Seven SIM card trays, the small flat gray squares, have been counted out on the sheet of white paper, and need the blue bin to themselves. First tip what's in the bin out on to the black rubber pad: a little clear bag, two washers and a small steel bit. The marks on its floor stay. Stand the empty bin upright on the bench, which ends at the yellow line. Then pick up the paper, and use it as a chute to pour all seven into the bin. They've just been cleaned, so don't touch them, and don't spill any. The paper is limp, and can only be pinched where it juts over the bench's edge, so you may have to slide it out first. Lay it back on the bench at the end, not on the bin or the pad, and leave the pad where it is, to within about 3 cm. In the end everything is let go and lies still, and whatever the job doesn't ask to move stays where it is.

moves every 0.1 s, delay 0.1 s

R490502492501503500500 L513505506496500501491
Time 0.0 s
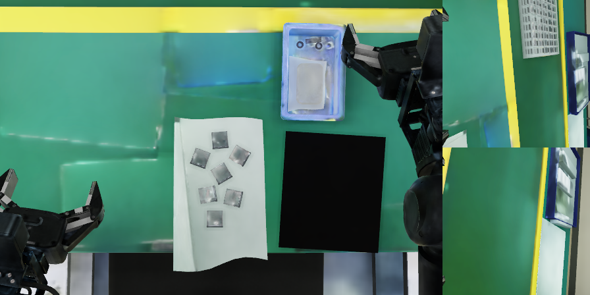C591 R555683292488557581599499515107e567650166 L444685240513558580599498485107e428624117

R480504484503505501500 L525510512493499501491
R479506484501503502500e498497482 L524501515497500500493e491521522
R481508482501504501500e503496482 L525501516497500500486e488522527
R480505482503505499500 L528507516493501502488
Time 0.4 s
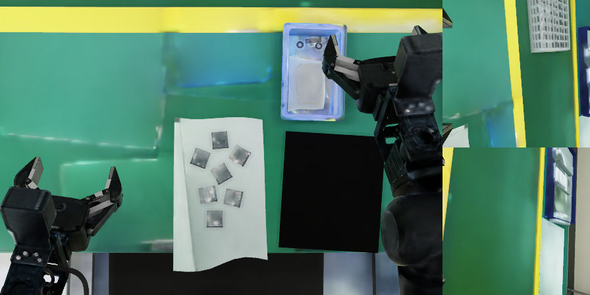C591 R550684288493554584600499509107e564649160 L450689243511565575599499487097e429631124

R472509477502505501500 L533507519493501500491
R474509475502505502500e497493476 L533507520494500500485
R477510473503504502500e506492475 L532510518493499501488e514527541
R480511472503503500500 L533509518493500501491e513523542
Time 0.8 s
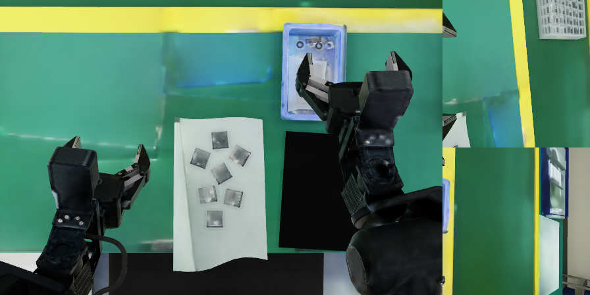C591 R542685280500550587600500500107e562647151 L462693248509574567599499488080e433641137

R484514469503502500500 L530510519493501501486
R487515467505501501500e516488477 L533511518492500501487
R491517467504501500500e524488482 L532510517492499501491
R493519467504499499500 L533509518492499501486e513512545
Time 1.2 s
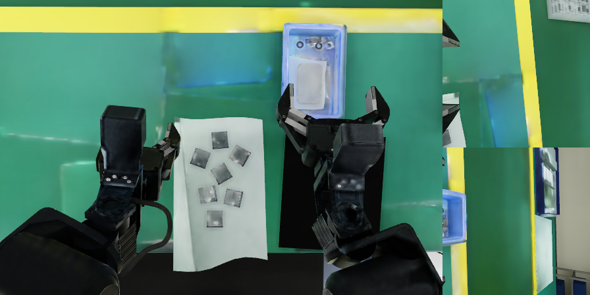C591 R537689269503542591600501496107e565643142 L473698255507581558599500488064e441649152

R494518468506499499500 L531511518492500501488
R496520468505499499500e514491490 L527511519493501502491
R496527477504500500500e513499503 L528513517493500502487
R497529488504499499500 L527514515493500501489
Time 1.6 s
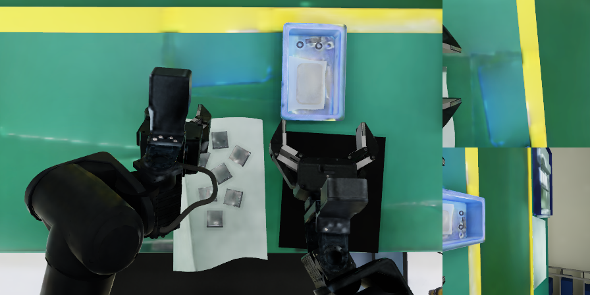C591 R535695258503534594600501496107e570640138 L485702261505587548599500489050e444652169

R498527494504499499500 L523514512494500501492
R499519497503500500500 L517511509496500501500
R498516500502500500500e504506515 L512511503
R498512503e507506517 L507512500
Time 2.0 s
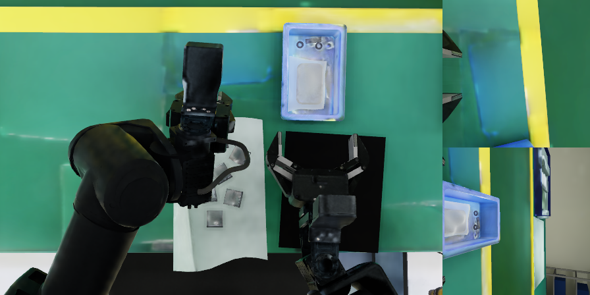C591 R535704255503529596600501496107e570642142 L494707265505591542599500490041e444652181

R499510504 L505513498e486499510
R499508503502499500500 L503511498e483499513
R499508502 L500510499
R499507502e504504512 L502508499
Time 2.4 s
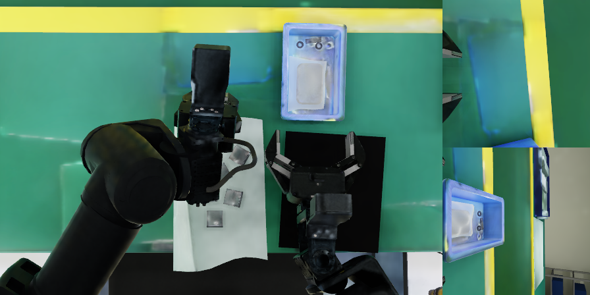C591 R535708256502527596600500497107e571644146 L496711264505591542599499490041e441652184

R499506503e506503512 L502508499
R499506503501499499500 L502508499499500501500e488498512
R499505502 L501507498e485497515
R499503501 L498504501
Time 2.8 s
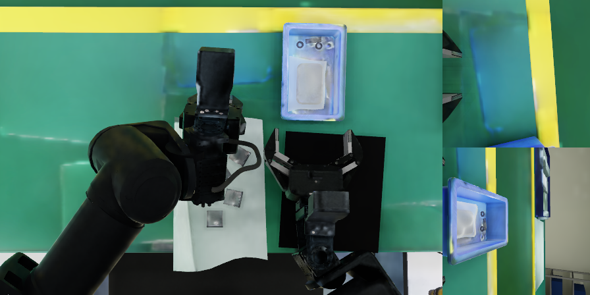C591 R535710257502526596600500498107e572645150 L497714264505591541600499490041e439651186

Re503501504
Re503500504
hold
hold
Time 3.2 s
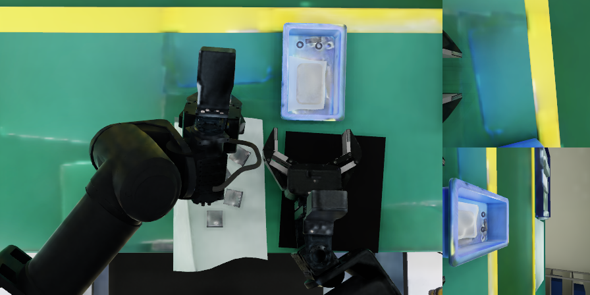C591 R535711257502526596600500498107e572645151 L497714264504591541599500489041e437651188

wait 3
R501501502 L500501500
R501502505
R500502505 L500501500
R500501505 L500502500e489497510
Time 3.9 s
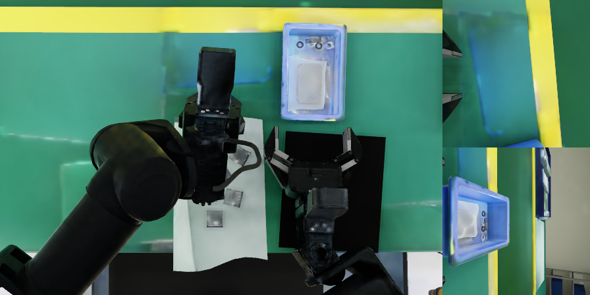C591 R535711258502526596600500498107e572646152 L497714264504591541599500489041e436651188

R501502506 L500502500e486497512
R501502505e505502511 L497502501
R501501506e506502512
R499501507 L500502500
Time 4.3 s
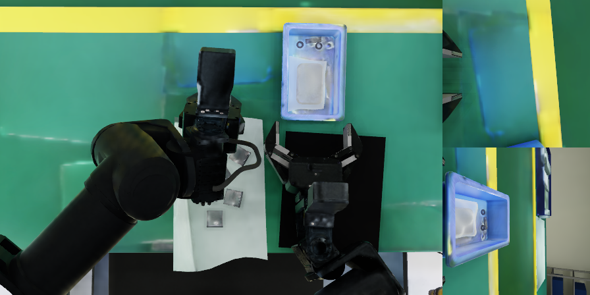C591 R535712260503526596600500497107e572646154 L497715264504591541599500489041e433650191

R499501507 Le493497508
R500501507 Le491497509
R499501507 L498501501
R500502507 L500502500
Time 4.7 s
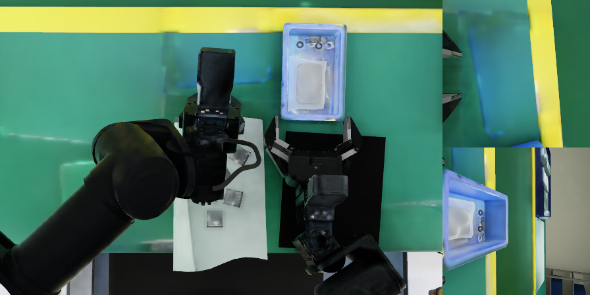C591 R535713263502526597600500498107e573647157 L497715264504591541599500490041e431649193

R500502507e502502511 L501502499
R500502507e503502512 L500503499
R499501508 L499503499e491496509
R500501508 L500502499e490496510
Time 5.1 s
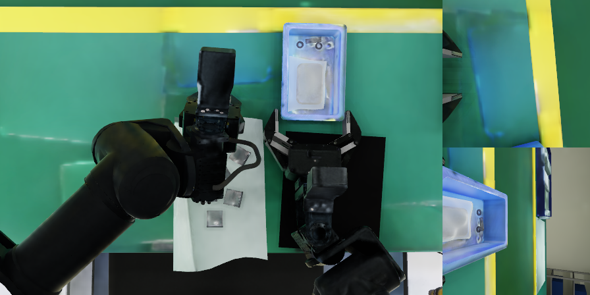C591 R535713265502526596600500497107e573648160 L497716264504591541599500490041e431649193

R500501507 L498502501
R500501507 L499502500
R500501504501501500468 L498503499
R500500502501501500468 L499504500
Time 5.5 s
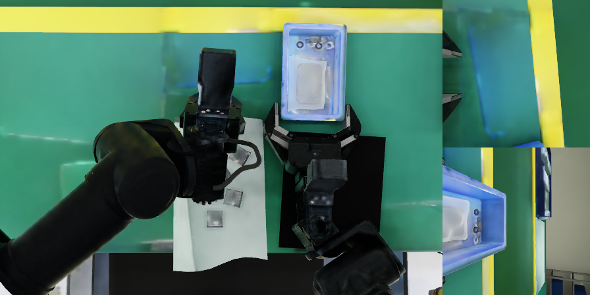C591 R535714268502526597600500498104e573648162 L497716264504591541599500489041e429648195

R500500501500500500474e505500506 L499505500e494497508
R500500500500500500477e507499506 L499505500e493496509
R499500500500499500477 L498504501
R499500500500500500477 L499504500
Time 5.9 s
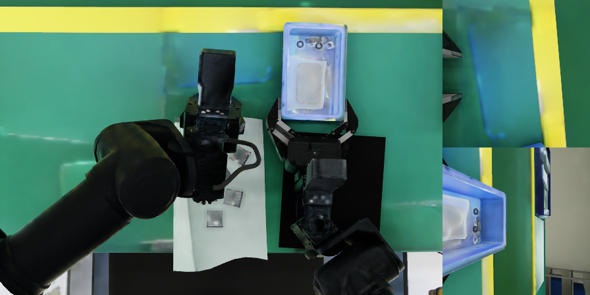C591 R535714268503525597600500497098e573648163 L497718264504591541599500489041e428648196

L499505499
L498505499
L500500500
hold
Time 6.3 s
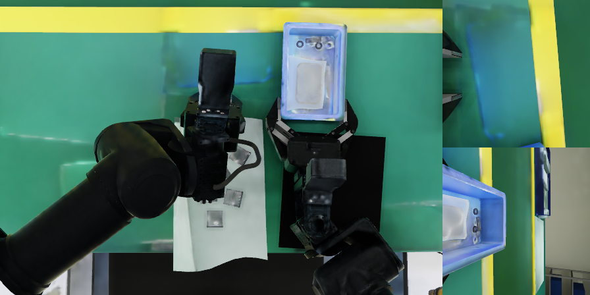C591 R535714268503525597600500497098e573648163 L497718264505591541599500489041e428648197

hold
hold
hold
hold
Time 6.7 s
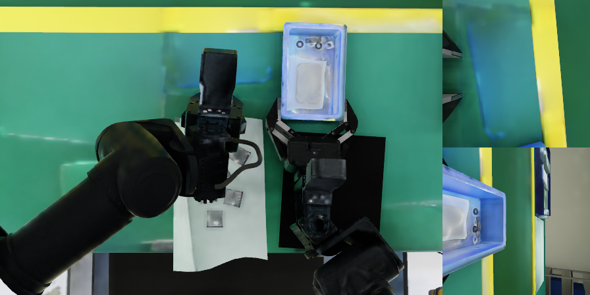C591 R535714268503525597600500497098e574648164 L498718264504591541599500489041e429648197

hold
hold
hold
R501486495500499497490 L500501499
R502472490499499494490 L500501498
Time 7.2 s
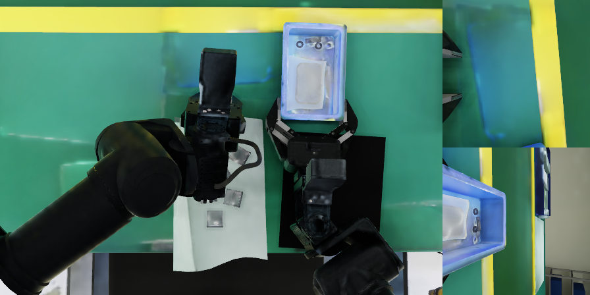C591 R535713267503526597600499497098e575648163 L497718264504591541599500489041e428648197

R502470490500498495490 L500501497
R506478481500497491490 L500501494
R513484473499497486490 L500501491
R512489475498498489490 L500501490e492499498
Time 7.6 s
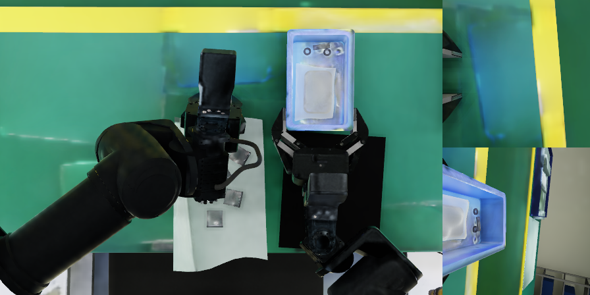C591 R537704262504526597599487499098e584643158 L497718264504591541600500490041e428648197

R512490475499498488490 L502501490e493499499
R514490471499497485490 L503501489
R512494475499497488490 L504501490
R512494475499497488490 L505501489
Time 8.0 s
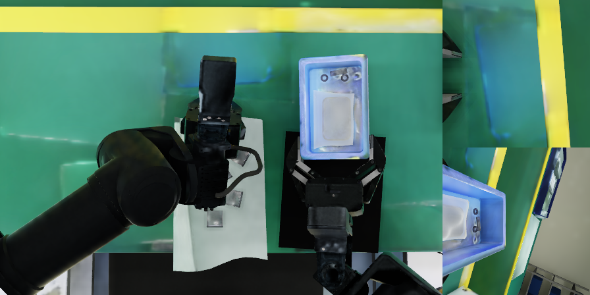C591 R543700252506526596595469503098e593637152 L497718262503591541600501490041e427647197

R515491472498497485490 L505501488
R512493476498498489490 L506501488
R511493475499497489490e511484486 L506501488
R514491471499497485490e513481485 L506501487e496500498
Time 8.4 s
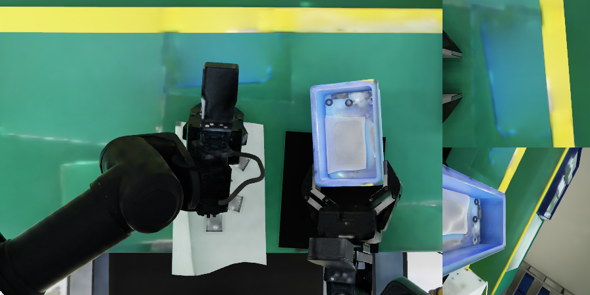C591 R548697242507526596588452507098e600631149 L498718260503591542600501490041e427648196

R514494475498498488490 L506502488e496499499
R512493476498498489490 L504494493500502499500
R515490473499497485490 L502487496
R512493477499498488490 L502486499
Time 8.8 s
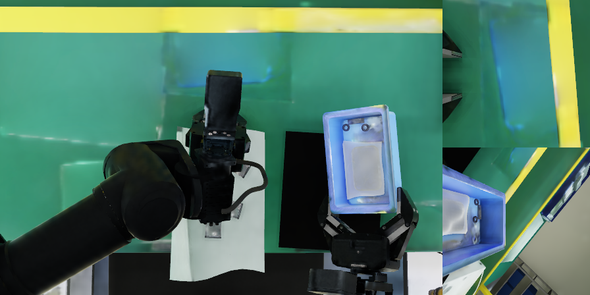C591 R554694232509526596577437510098e604624145 L499717257504591541599501490041e425648195

R511494476499498489490 L501481498502499496500
R513492474499497487490 L498476495503497494500
R508496481496493473490 L496480489504496492500
R502498493494490461490 L495487485505496491500
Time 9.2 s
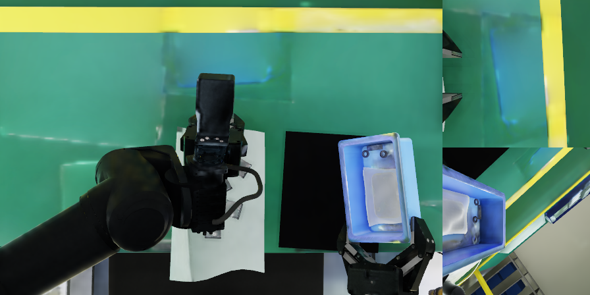C591 R559692223510526596560421515098e608619143 L498710256507590544600496492041e421647192

R497497501495489460490 L493491482504496490500
R497496503496489461490 L493490482504496490500
R497498503496490464490 L493489484504496491500
R496499503496491466490 L494490483504496491500
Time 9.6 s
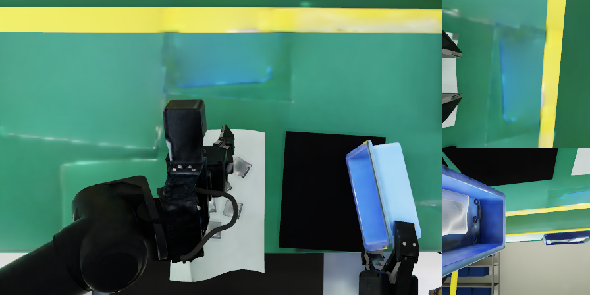C591 R560692221511527596502404527098e606624146 L495707251515585551599484498041e413646183

R496499504497491469490 L493489483505496490500
R495498505498490471490e489517516 L493490482504496490500
R495498506499490473490e487509497 L493490482504496491500
R499501499497492472490e489505488 L494490484504496491500
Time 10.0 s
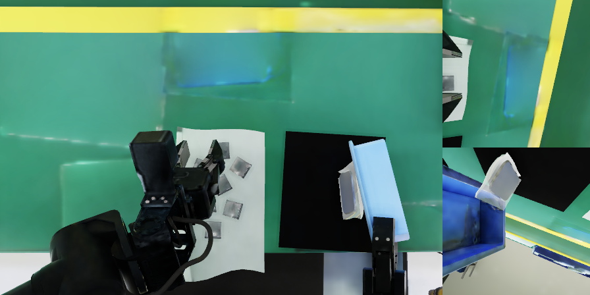C591 R559691223510526596462412528098e603631154 L491703245522579558596471502041e406643173

R500502495497494477490e491501486 L497493488502497494500
R501502495497495480490 L497494490501498495500
R504503496498497484490 L498492493503498494500
R504502499499498488490e495495482 L497493492503498495500e495495484
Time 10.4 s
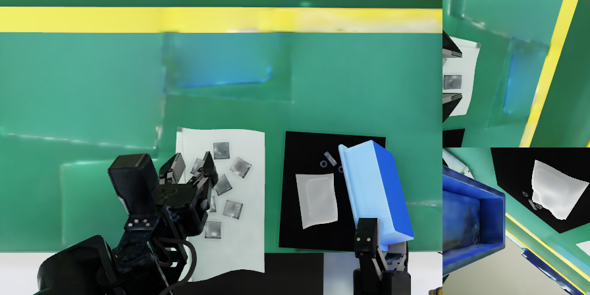C591 R558692222509526596437427526098e600631150 L489701241526574562593463505041e402641167

R502501501499499491490e495495481 L498494492501498496500
R504501498499500492490 L498493493501498496500
R503499499499499493490 L498493494502498496500
R503500500499499493490 L499494494502498496500
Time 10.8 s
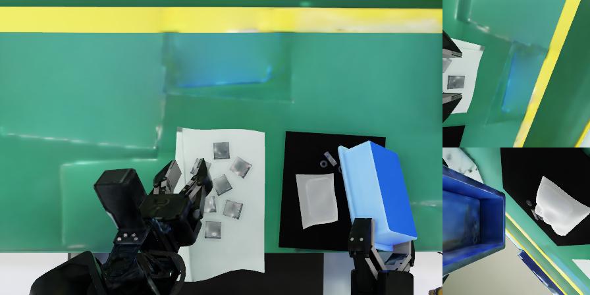C591 R558692222510526596427436525098e599630145 L488700238528571564591459507041e400639162

R502499501500499495490 L500495495502499497500
R502500501e497498492 L501495497
Re497498493 L502496499
R502499499 L502496500
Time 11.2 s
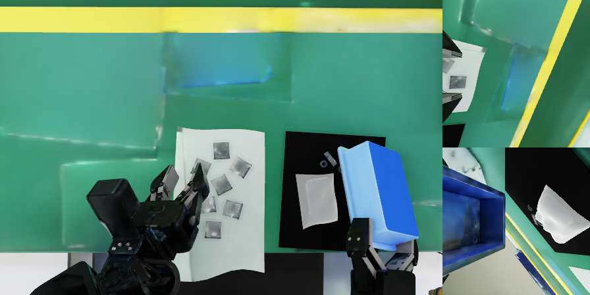C591 R559692222510526596423440524098e599629144 L487699237528569566590457507041e399638160

L502496500
R500498501 L502496500
R500499501 L502497500
L501498500
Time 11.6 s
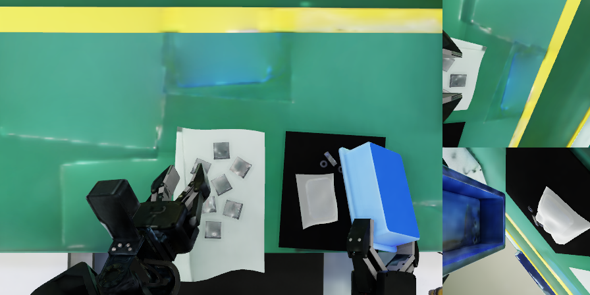C591 R559692222510526596424440524098e599628143 L487699237529569566590456507041e399638160

hold
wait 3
R500494500501502507490 L500500494500499496500
R500488500502504514490 L500500487501498493500
R497490500504508532490 L499503478501497492500
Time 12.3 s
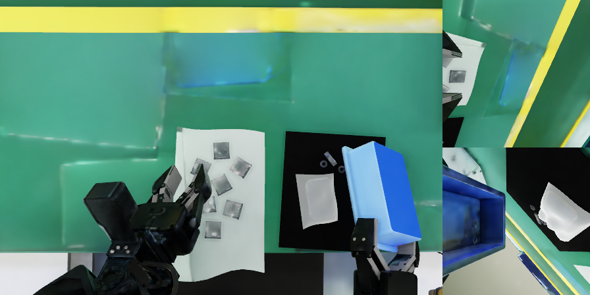C591 R560691222511526596428435526098e599628143 L488697236531567568587452507041e399637158

R498496501506512548490 L500506473501496491500
R496497501508515558490e504481477 L499509469500496491500
R497496499509518566490e505471465 L499509469500497491500
R500491495509517556490e503473467 L499508479499498495500
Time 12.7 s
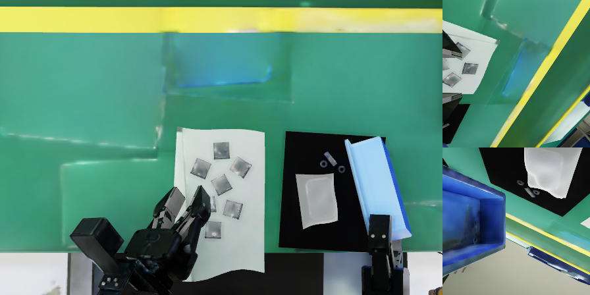C591 R558692223508528596464412529098e601627143 L489696228537558572579439509041e399634150

R504484496511522563490e506470469 L498508479499498495500
R506483499512524567490e508470476 L499504478501497492500
R509485501511524568490e509475483 L499508470500497491500
R512489501510523565490e507483490 L500508469500496490500
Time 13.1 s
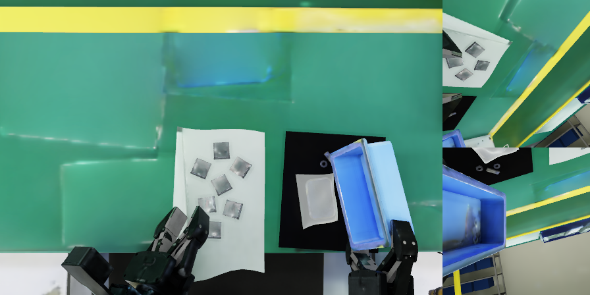C591 R556691222507528596538411523098e603619135 L489696221540552575571430510041e400632144

R500495510505513544490 L500509471500497491500e510493477
R487500520502503525490 L500509473499497492500e509494479
R482500521501498510490 L497508481499497495500
R478502521500496507490 L499508483500499495500
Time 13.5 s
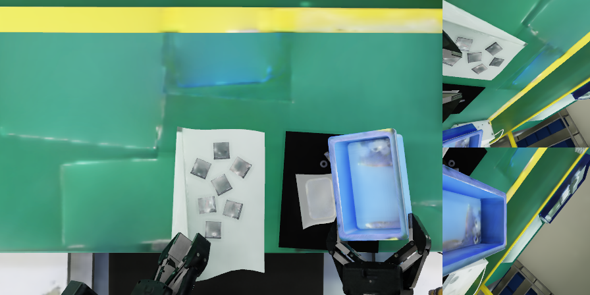C591 R554690226505528596580441513098e603618134 L489697212544544578560421512041e403630137

R473503523500495509490 L500508483500499494500
R471502527500495510490 L500509481499499494500
R482501518501497506490 L501507487499500497500
R481500518501496506490 L501508487499500496500
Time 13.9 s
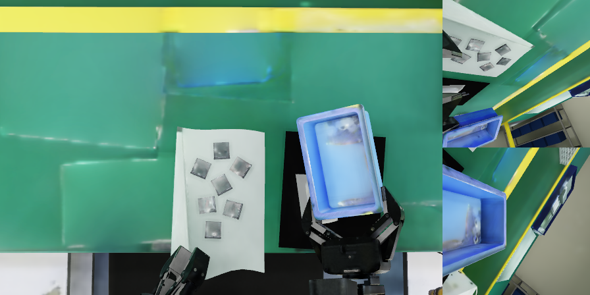C591 R544691234496529596585451519098e600624138 L490698206546539580552416511041e405629134

R475503520499495508490 L501508487500500494500
R471501527500495510490 L501511482499500494500
R481500518501497507490 L501508488499500497500
R481500518501496506490 L501509488499501496500
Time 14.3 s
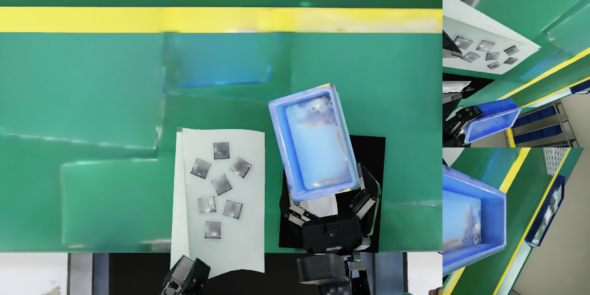C591 R535693241487530595588460524098e596630142 L490700202549535580545411511041e406629133

R474503521499495508490 L501509488500501494500
R471501527500495510490 L501512485499501494500
R481499519501497506490 L502509490499501496500
R481501518501496506490 L502509490499501496494
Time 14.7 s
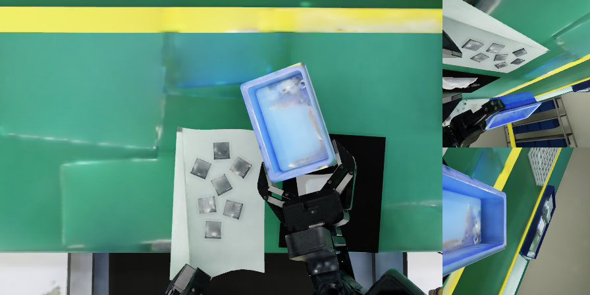C591 R526694248479529593591470530098e592635147 L491702198552530580537408510041e407629132

R474503521499493508490 L503510489500501494494
R471502526499492509490 L503512486500502494500
R482499519501496506490 L501509491499502497500
R482501518500493505490 L501510490499502495500
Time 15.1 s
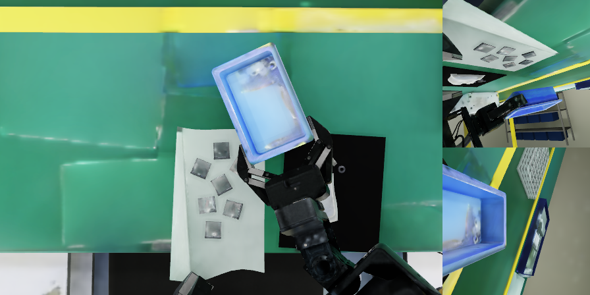C591 R517696256468528590590480538098e588640153 L492704195555525580530405509036e409630132

R474505520498487507490 L503511487500501492500
R480501520500490506490 L502512488499501494500e510503497
R485501517500489504490 L502512487500502493500
R483505513499484504490 L501514484500501491500
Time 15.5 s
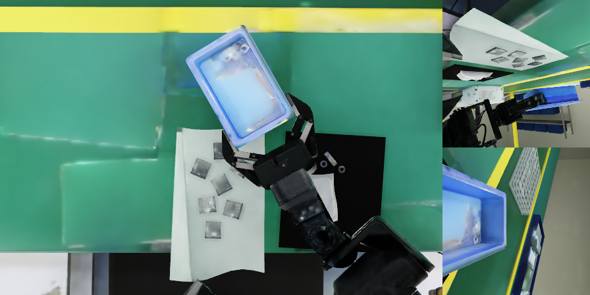C591 R509698261453528584585488551098e586643160 L494706191559517579519402507036e412632132

R486504515499482502490 L503519483500502491500
R489504514499481501490 L504519487501502490500
R489504513499481502490 L505524496503501492500
R490505513499482502490 L506528503504501494500
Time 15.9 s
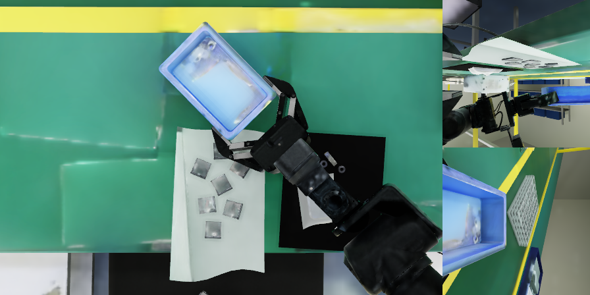C591 R502701265432528568569494572098e587644170 L495711185562506578504400504036e418636133

R489505514499482502490 L507523511504500497500
R487504514500482502490 L505516514
R487504515500482502490 L506508514
R487504515499481502490 L505505513
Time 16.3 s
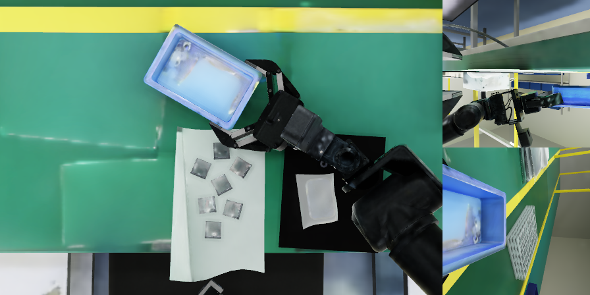C591 R498704268416527546547498588098e584645182 L498718188563499578499400500036e427642139

R490508514500486502490 L505503511
R492510513501491501490 L504502509
R493512507500493500490 L504501507
R494509506500494500490 L504500507
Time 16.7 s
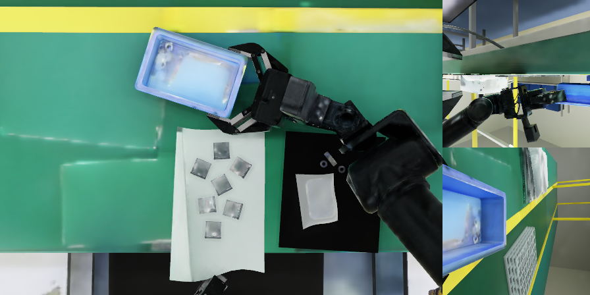C591 R494708271408526529530500595098e576646194 L499719192562500578500400500036e428643141

R496506505500496501490 L503500505
R497505504 L503500506
R498505502 L504500506
R498505501 L504500507
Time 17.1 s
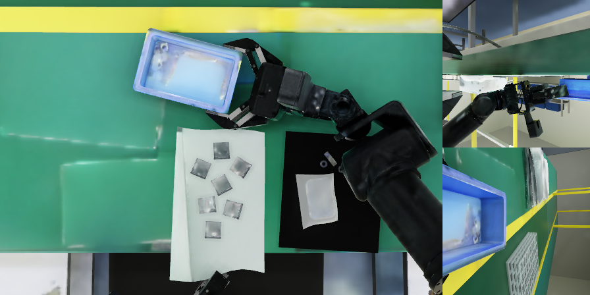C591 R493711272407526525526500597098e569645200 L500719194563500578500400500036e428643141

R498506501500498500490 L504499507e498504508
R498506502 L504499507e498504509
R499502503 L504499504
R499500502 L502500502
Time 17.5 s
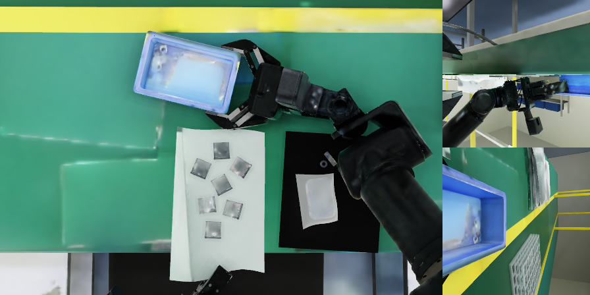C591 R492714272406526523524501597098e565645203 L501719196562500578500400500036e428644143

hold
hold
hold
hold
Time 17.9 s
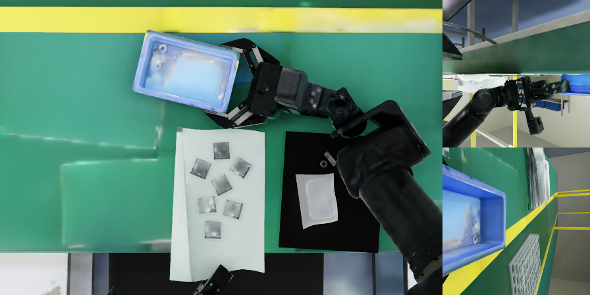C591 R492714273406525523524501597098e564645204 L502718196563500578500400500036e428644144

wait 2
R500499500501500500514 L501501501500500500479
R500499500500500500509 L502500502500501500479
R506498499500500500508 L501501501500501500470
R512497496 L500500500500500500481
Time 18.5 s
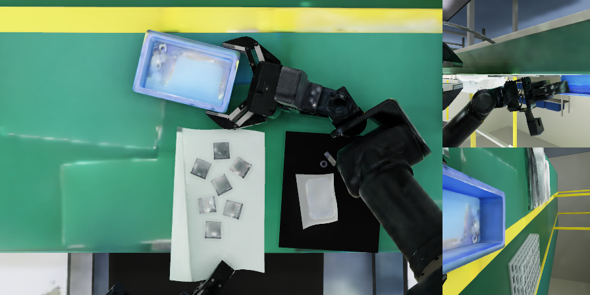C591 R492714273406525523524500597105e565645203 L502719197563500578500400500014e428644144

R522496493 L500500500500500500491
R528494491
R530487494499506498500 L500499499
R528480498499512496500 L500497499
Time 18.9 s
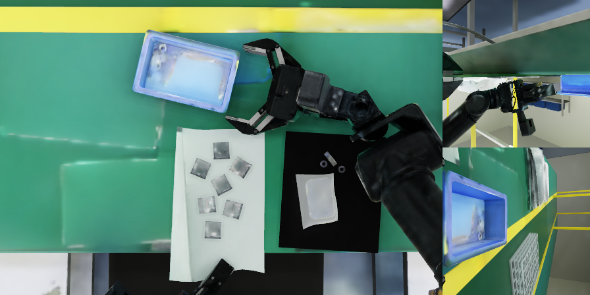C591 R501711272407526525526500596107e574645198 L502719197563500578500400500001e428644144

R527475497499514496500 L500494499
R528476497498515496500e544484469 L500492499
R525481501497517497500e534485475 L501491499
R523486503497517497500 L501490499e491498501
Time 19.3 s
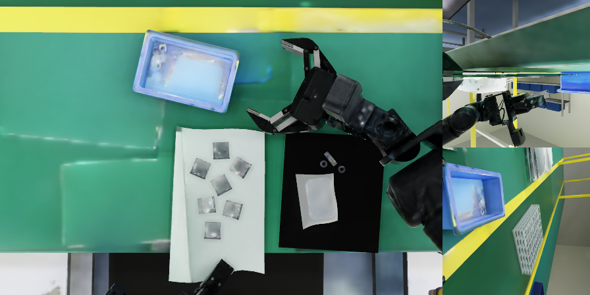C591 R512702274417532545548500588107e592641186 L502717197563500578500400500001e426644143

R520488504498517498500 L500493499e493499502
R520488505498516498500 L501496500
R512493501498509499500 L501498502
R510493501499508499500
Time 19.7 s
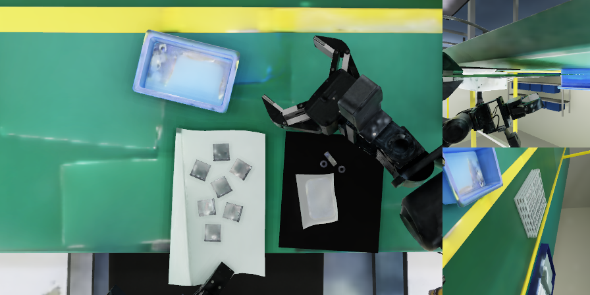C591 R520697277430536562567501574107e599637179 L502715197563500578500400500001e424643143

R512493504499510498500
R511492503499509498500
R508494502499507499500
R506496501499506500500
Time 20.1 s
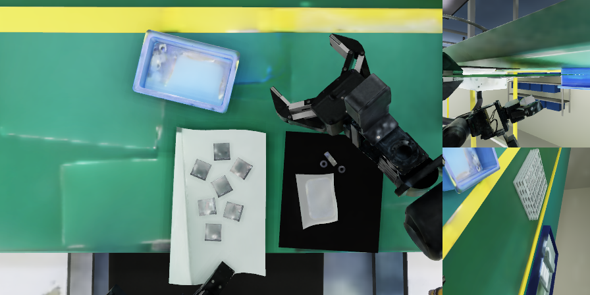C591 R525695279440539570576500565107e601636177 L502715197563500578500400500001e424643143

R505497501499505500500
R505496501499504499500
R506496502499504499500
R506495502500505499500
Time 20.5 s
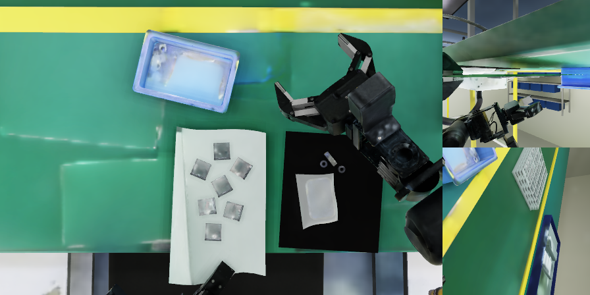C591 R527694280445540574580500559107e601635175 L502715197563500578500400500001e424643143

R505497501500504499500
R501498499
hold
hold
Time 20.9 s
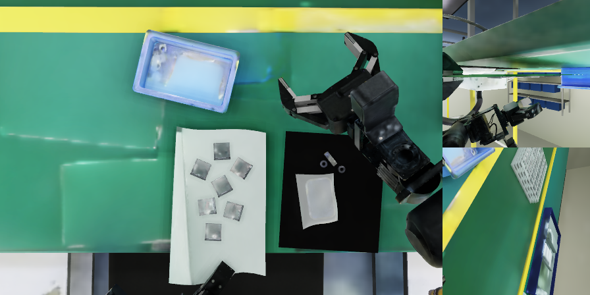C591 R529693281449541576583500556107e601635175 L502714197563500578500400500001e423643143

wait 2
L497486500498501500500
L495471500495503500500
L490459499494504499500
L489455499493505499500
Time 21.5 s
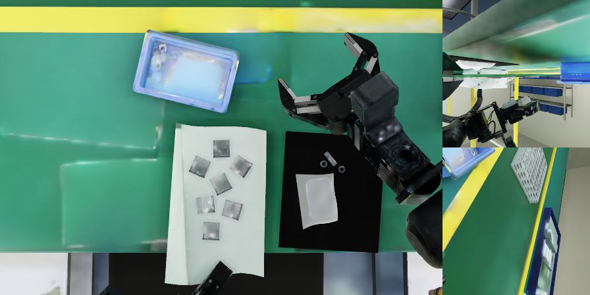C591 R529693281449541576583500556107e602635175 L501708198565504576501400504001e415639143

L481461508492506499500
L474468517492507499500e451471513
L470479523493507501500
L471485524494507501500
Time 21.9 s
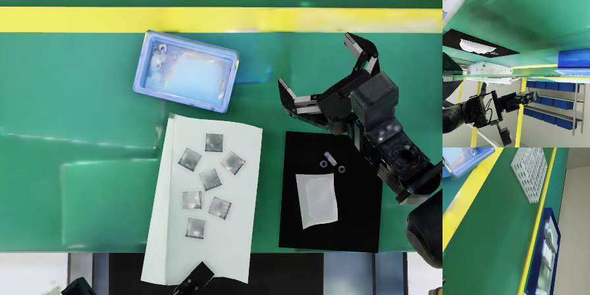C591 R529693281449541576583500556107e602635175 L493694202571512569501401516001e396629145

L478489519496506501500
L478489521497505501500
L480490518496505500500
L480491518497505501500
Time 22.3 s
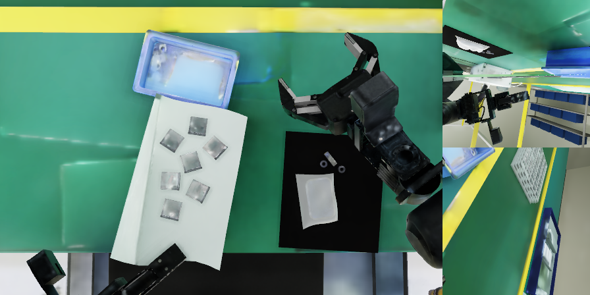C591 R529693281449541576583500556107e602635175 L483690209577518562504403524001e384621153

L486493513498504501500
L489495511498503500500
L491496509498502500500
L491496509499502500500
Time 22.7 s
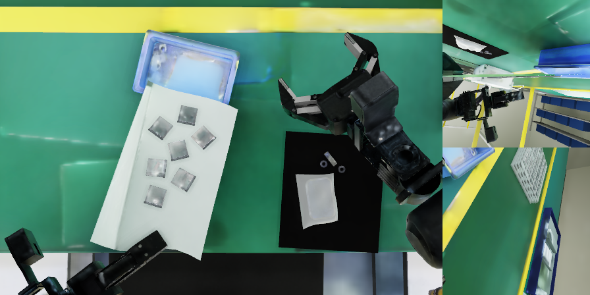C591 R529693281449541576583500556107e602635175 L477688214580521557506404527001e378615159

L493496507
L494497506499501500500
L495497505499501500500
L495497505499502500500
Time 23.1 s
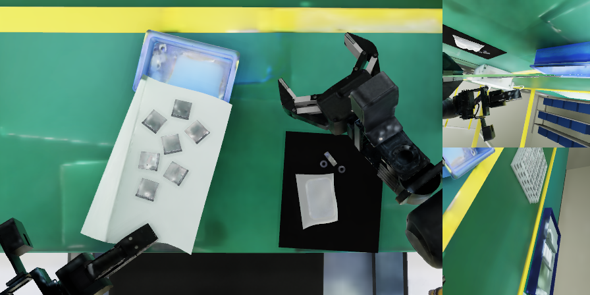C591 R529693281449541576583500556107e602635175 L475686216581522555506404529001e376612162

L495497506
L496498505499501500500
L498499503
hold
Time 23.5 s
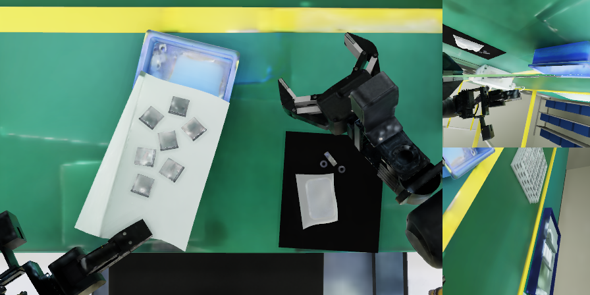C591 R529693281449541576583500556107e602635175 L473686217582523553507405530001e374611164

hold
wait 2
L502486506492500502500
L503473511485500505500
L506463516484500504500
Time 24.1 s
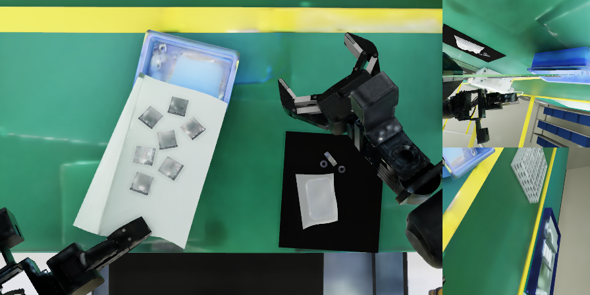C591 R529693281449541576583500556107e602635175 L473683219581529551509408538001e373607166

L506465516484500504500
L506469517487501504500
L505472517489501503500
L504478515491500502500
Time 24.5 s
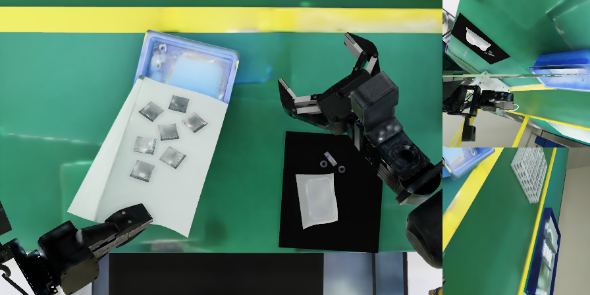C591 R529693281449541576583500556107e602635175 L475671225579545542514421559001e368596174

L504482514493500502500
L503488511495500502500
L502491509497500501500
L501496505
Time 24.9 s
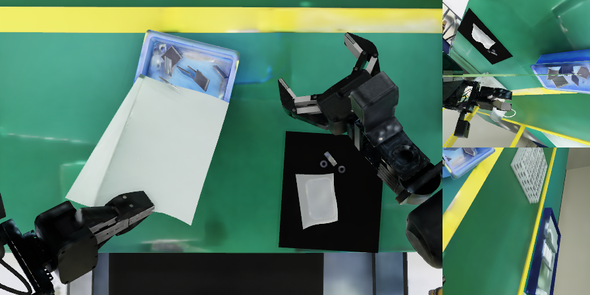C591 R529693281449541576583500556107e602635175 L476665229577552537516428567001e367592177

L500498502
hold
hold
hold
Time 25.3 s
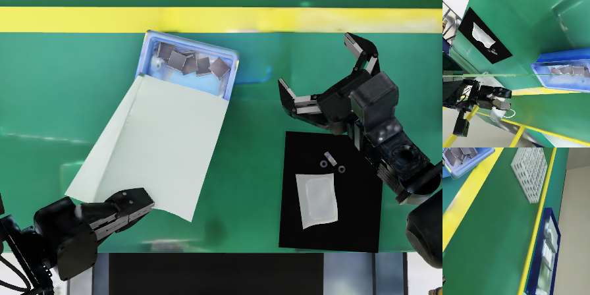C591 R529693281449541576583500556107e602635175 L476665230577552536516428568001e367593177

hold
L507508490505498499500
L513516480510496498500
L513515476505497498500
L511518477505496498500
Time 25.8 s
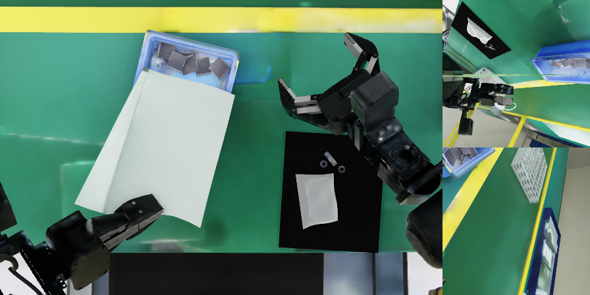C591 R529693281449541576583500556107e602635175 L479667227577547543514421560001e369599173

L512521477510495499500
L513526471507495499500
L514525471507495498500
L514526471509494498500
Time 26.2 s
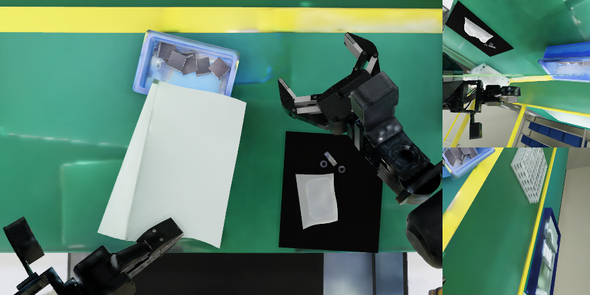C591 R529693281449541576583500556107e602635175 L485673219575537554508413549001e374609163

L513526470508495499500
L513528471508495499500
L514529473510495499500
L514529473508496500500
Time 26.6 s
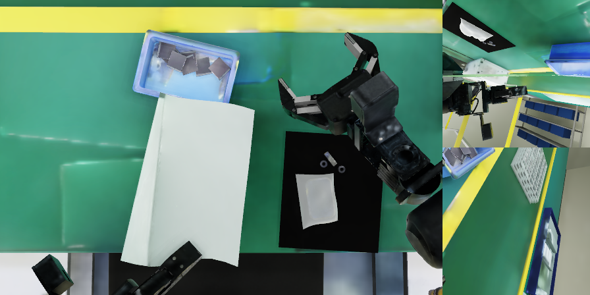C591 R529693281449541576583500556107e602635175 L491680210571525565502406534001e384620151

L513532478508496500500
L512535482510496500500e536522478
L512539482510497501500e539522480
L510540484509497501500
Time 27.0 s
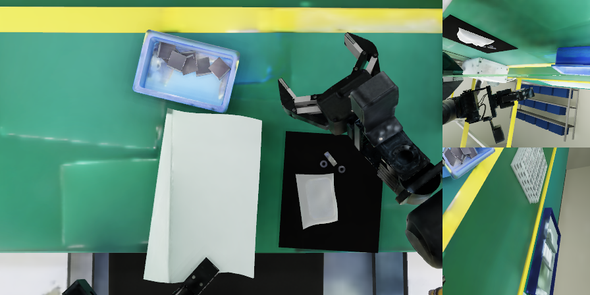C591 R529693281449541576583500556107e602635175 L496691203568513572499402519001e398629143

L509540486509497501500
L509538489509497502500
L507525493505499502500
L505522495503500501500
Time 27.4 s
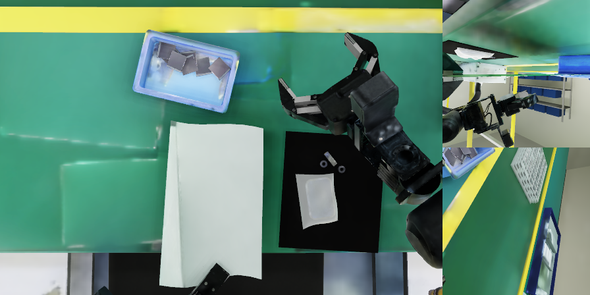C591 R529693281449541576583500556107e602635175 L500704198564504577499400506001e413637140

L503522497504499501500
L504524497
L502520498502499501500
L501516498
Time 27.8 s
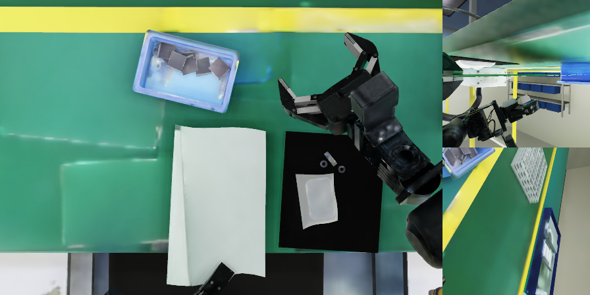C591 R529693281449541576583500556107e602635175 L502711197563500578499400501001e421641142

L501514498501500501500
L501511499
L500511500
L499510500
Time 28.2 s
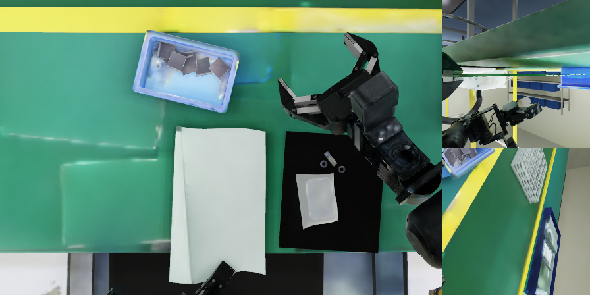C591 R529693281449541576583500556107e602635175 L502715197563499578499400499001e425643143

L499510499
L499510499
L500507499
L500504499
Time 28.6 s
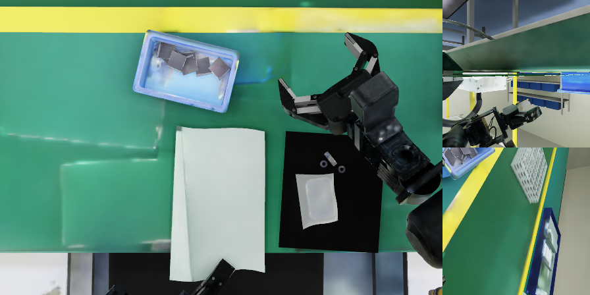C591 R529693281449541576583500556107e602635175 L502718197563499578499400499001e428645144

L500503499
L499503499
L499502499
L499501499
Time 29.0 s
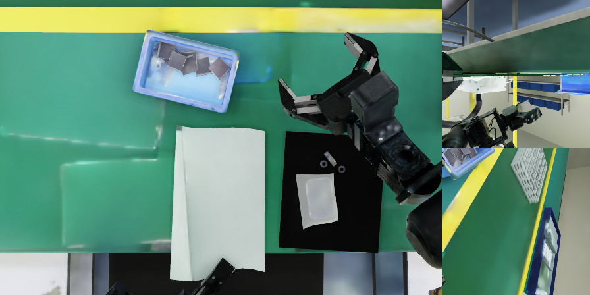C591 R529693281449541576583500556107e602635175 L502718197563499578499400500001e428645145

hold
hold
L500501499500500500526
L500501499500500500526
L500500500500500500520
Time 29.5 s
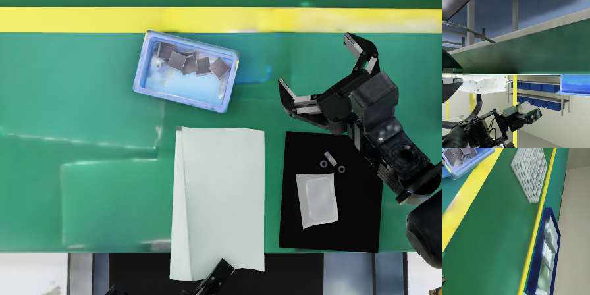C591 R529693281449541576583500556107e602635175 L502719197563500578500400500013e428645145

L501499500500500500506
L501499500
hold
hold
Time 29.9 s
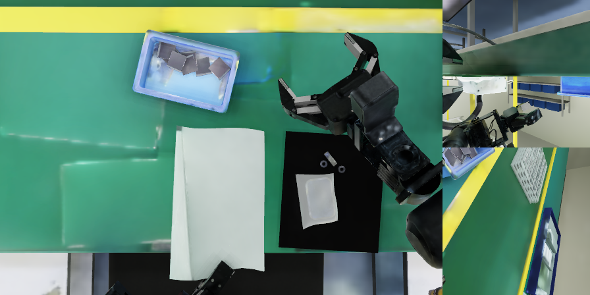C591 R529693281449541576583500556107e602635175 L502719197563500578500400500026e428645144

L495499490500500500510
L489499479500500500510
L485498473500500500523
L485498475499500501518
L487498480499500501512
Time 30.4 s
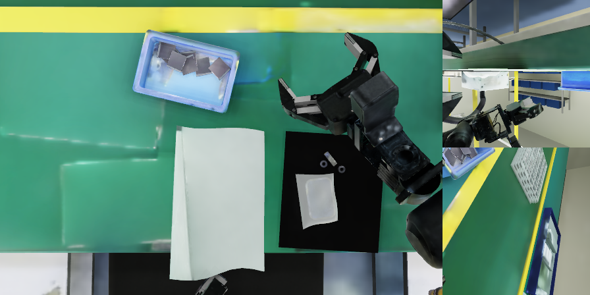C591 R529693281449541576583500556107e602635175 L499717190563499578499400499044e426643142

L491496486
L492487490500500500513
L490478490500500500513
L494483492499500500509
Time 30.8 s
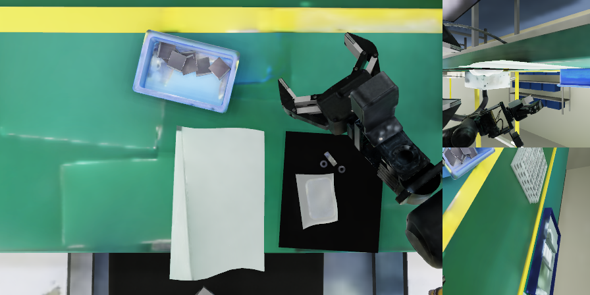C591 R529693281449541576583500556107e602635175 L495714185563500578500400499058e422640138

L499494495
L501498499
hold
hold
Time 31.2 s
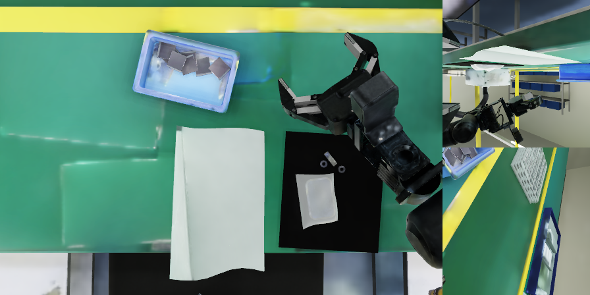C591 R529693281449541576583500556107e602635175 L494711183563500578500400500063e418638136

hold
hold
hold
hold
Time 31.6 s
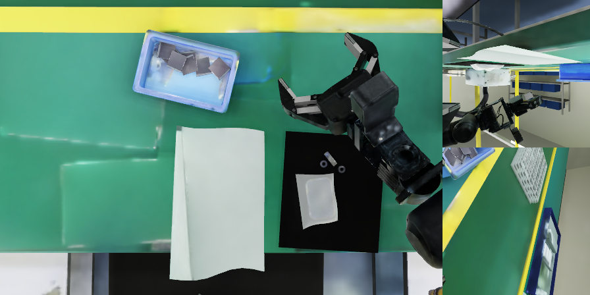C591 R529693281449541576583500556107e602635175 L494711183563500578500400500063e418638136

hold
hold
hold
hold
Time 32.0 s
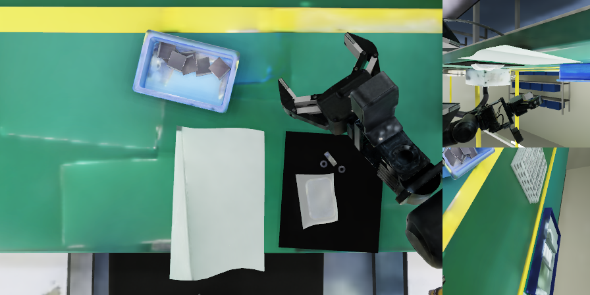C591 R529693281449541576583500556107e602635175 L494711183563500578500400500063e418638136

hold
hold
hold
hold
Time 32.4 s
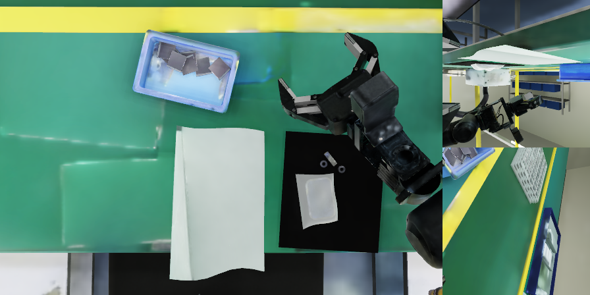C591 R529693281449541576583500556107e602635175 L494711183563500578500400500063e418638136

done
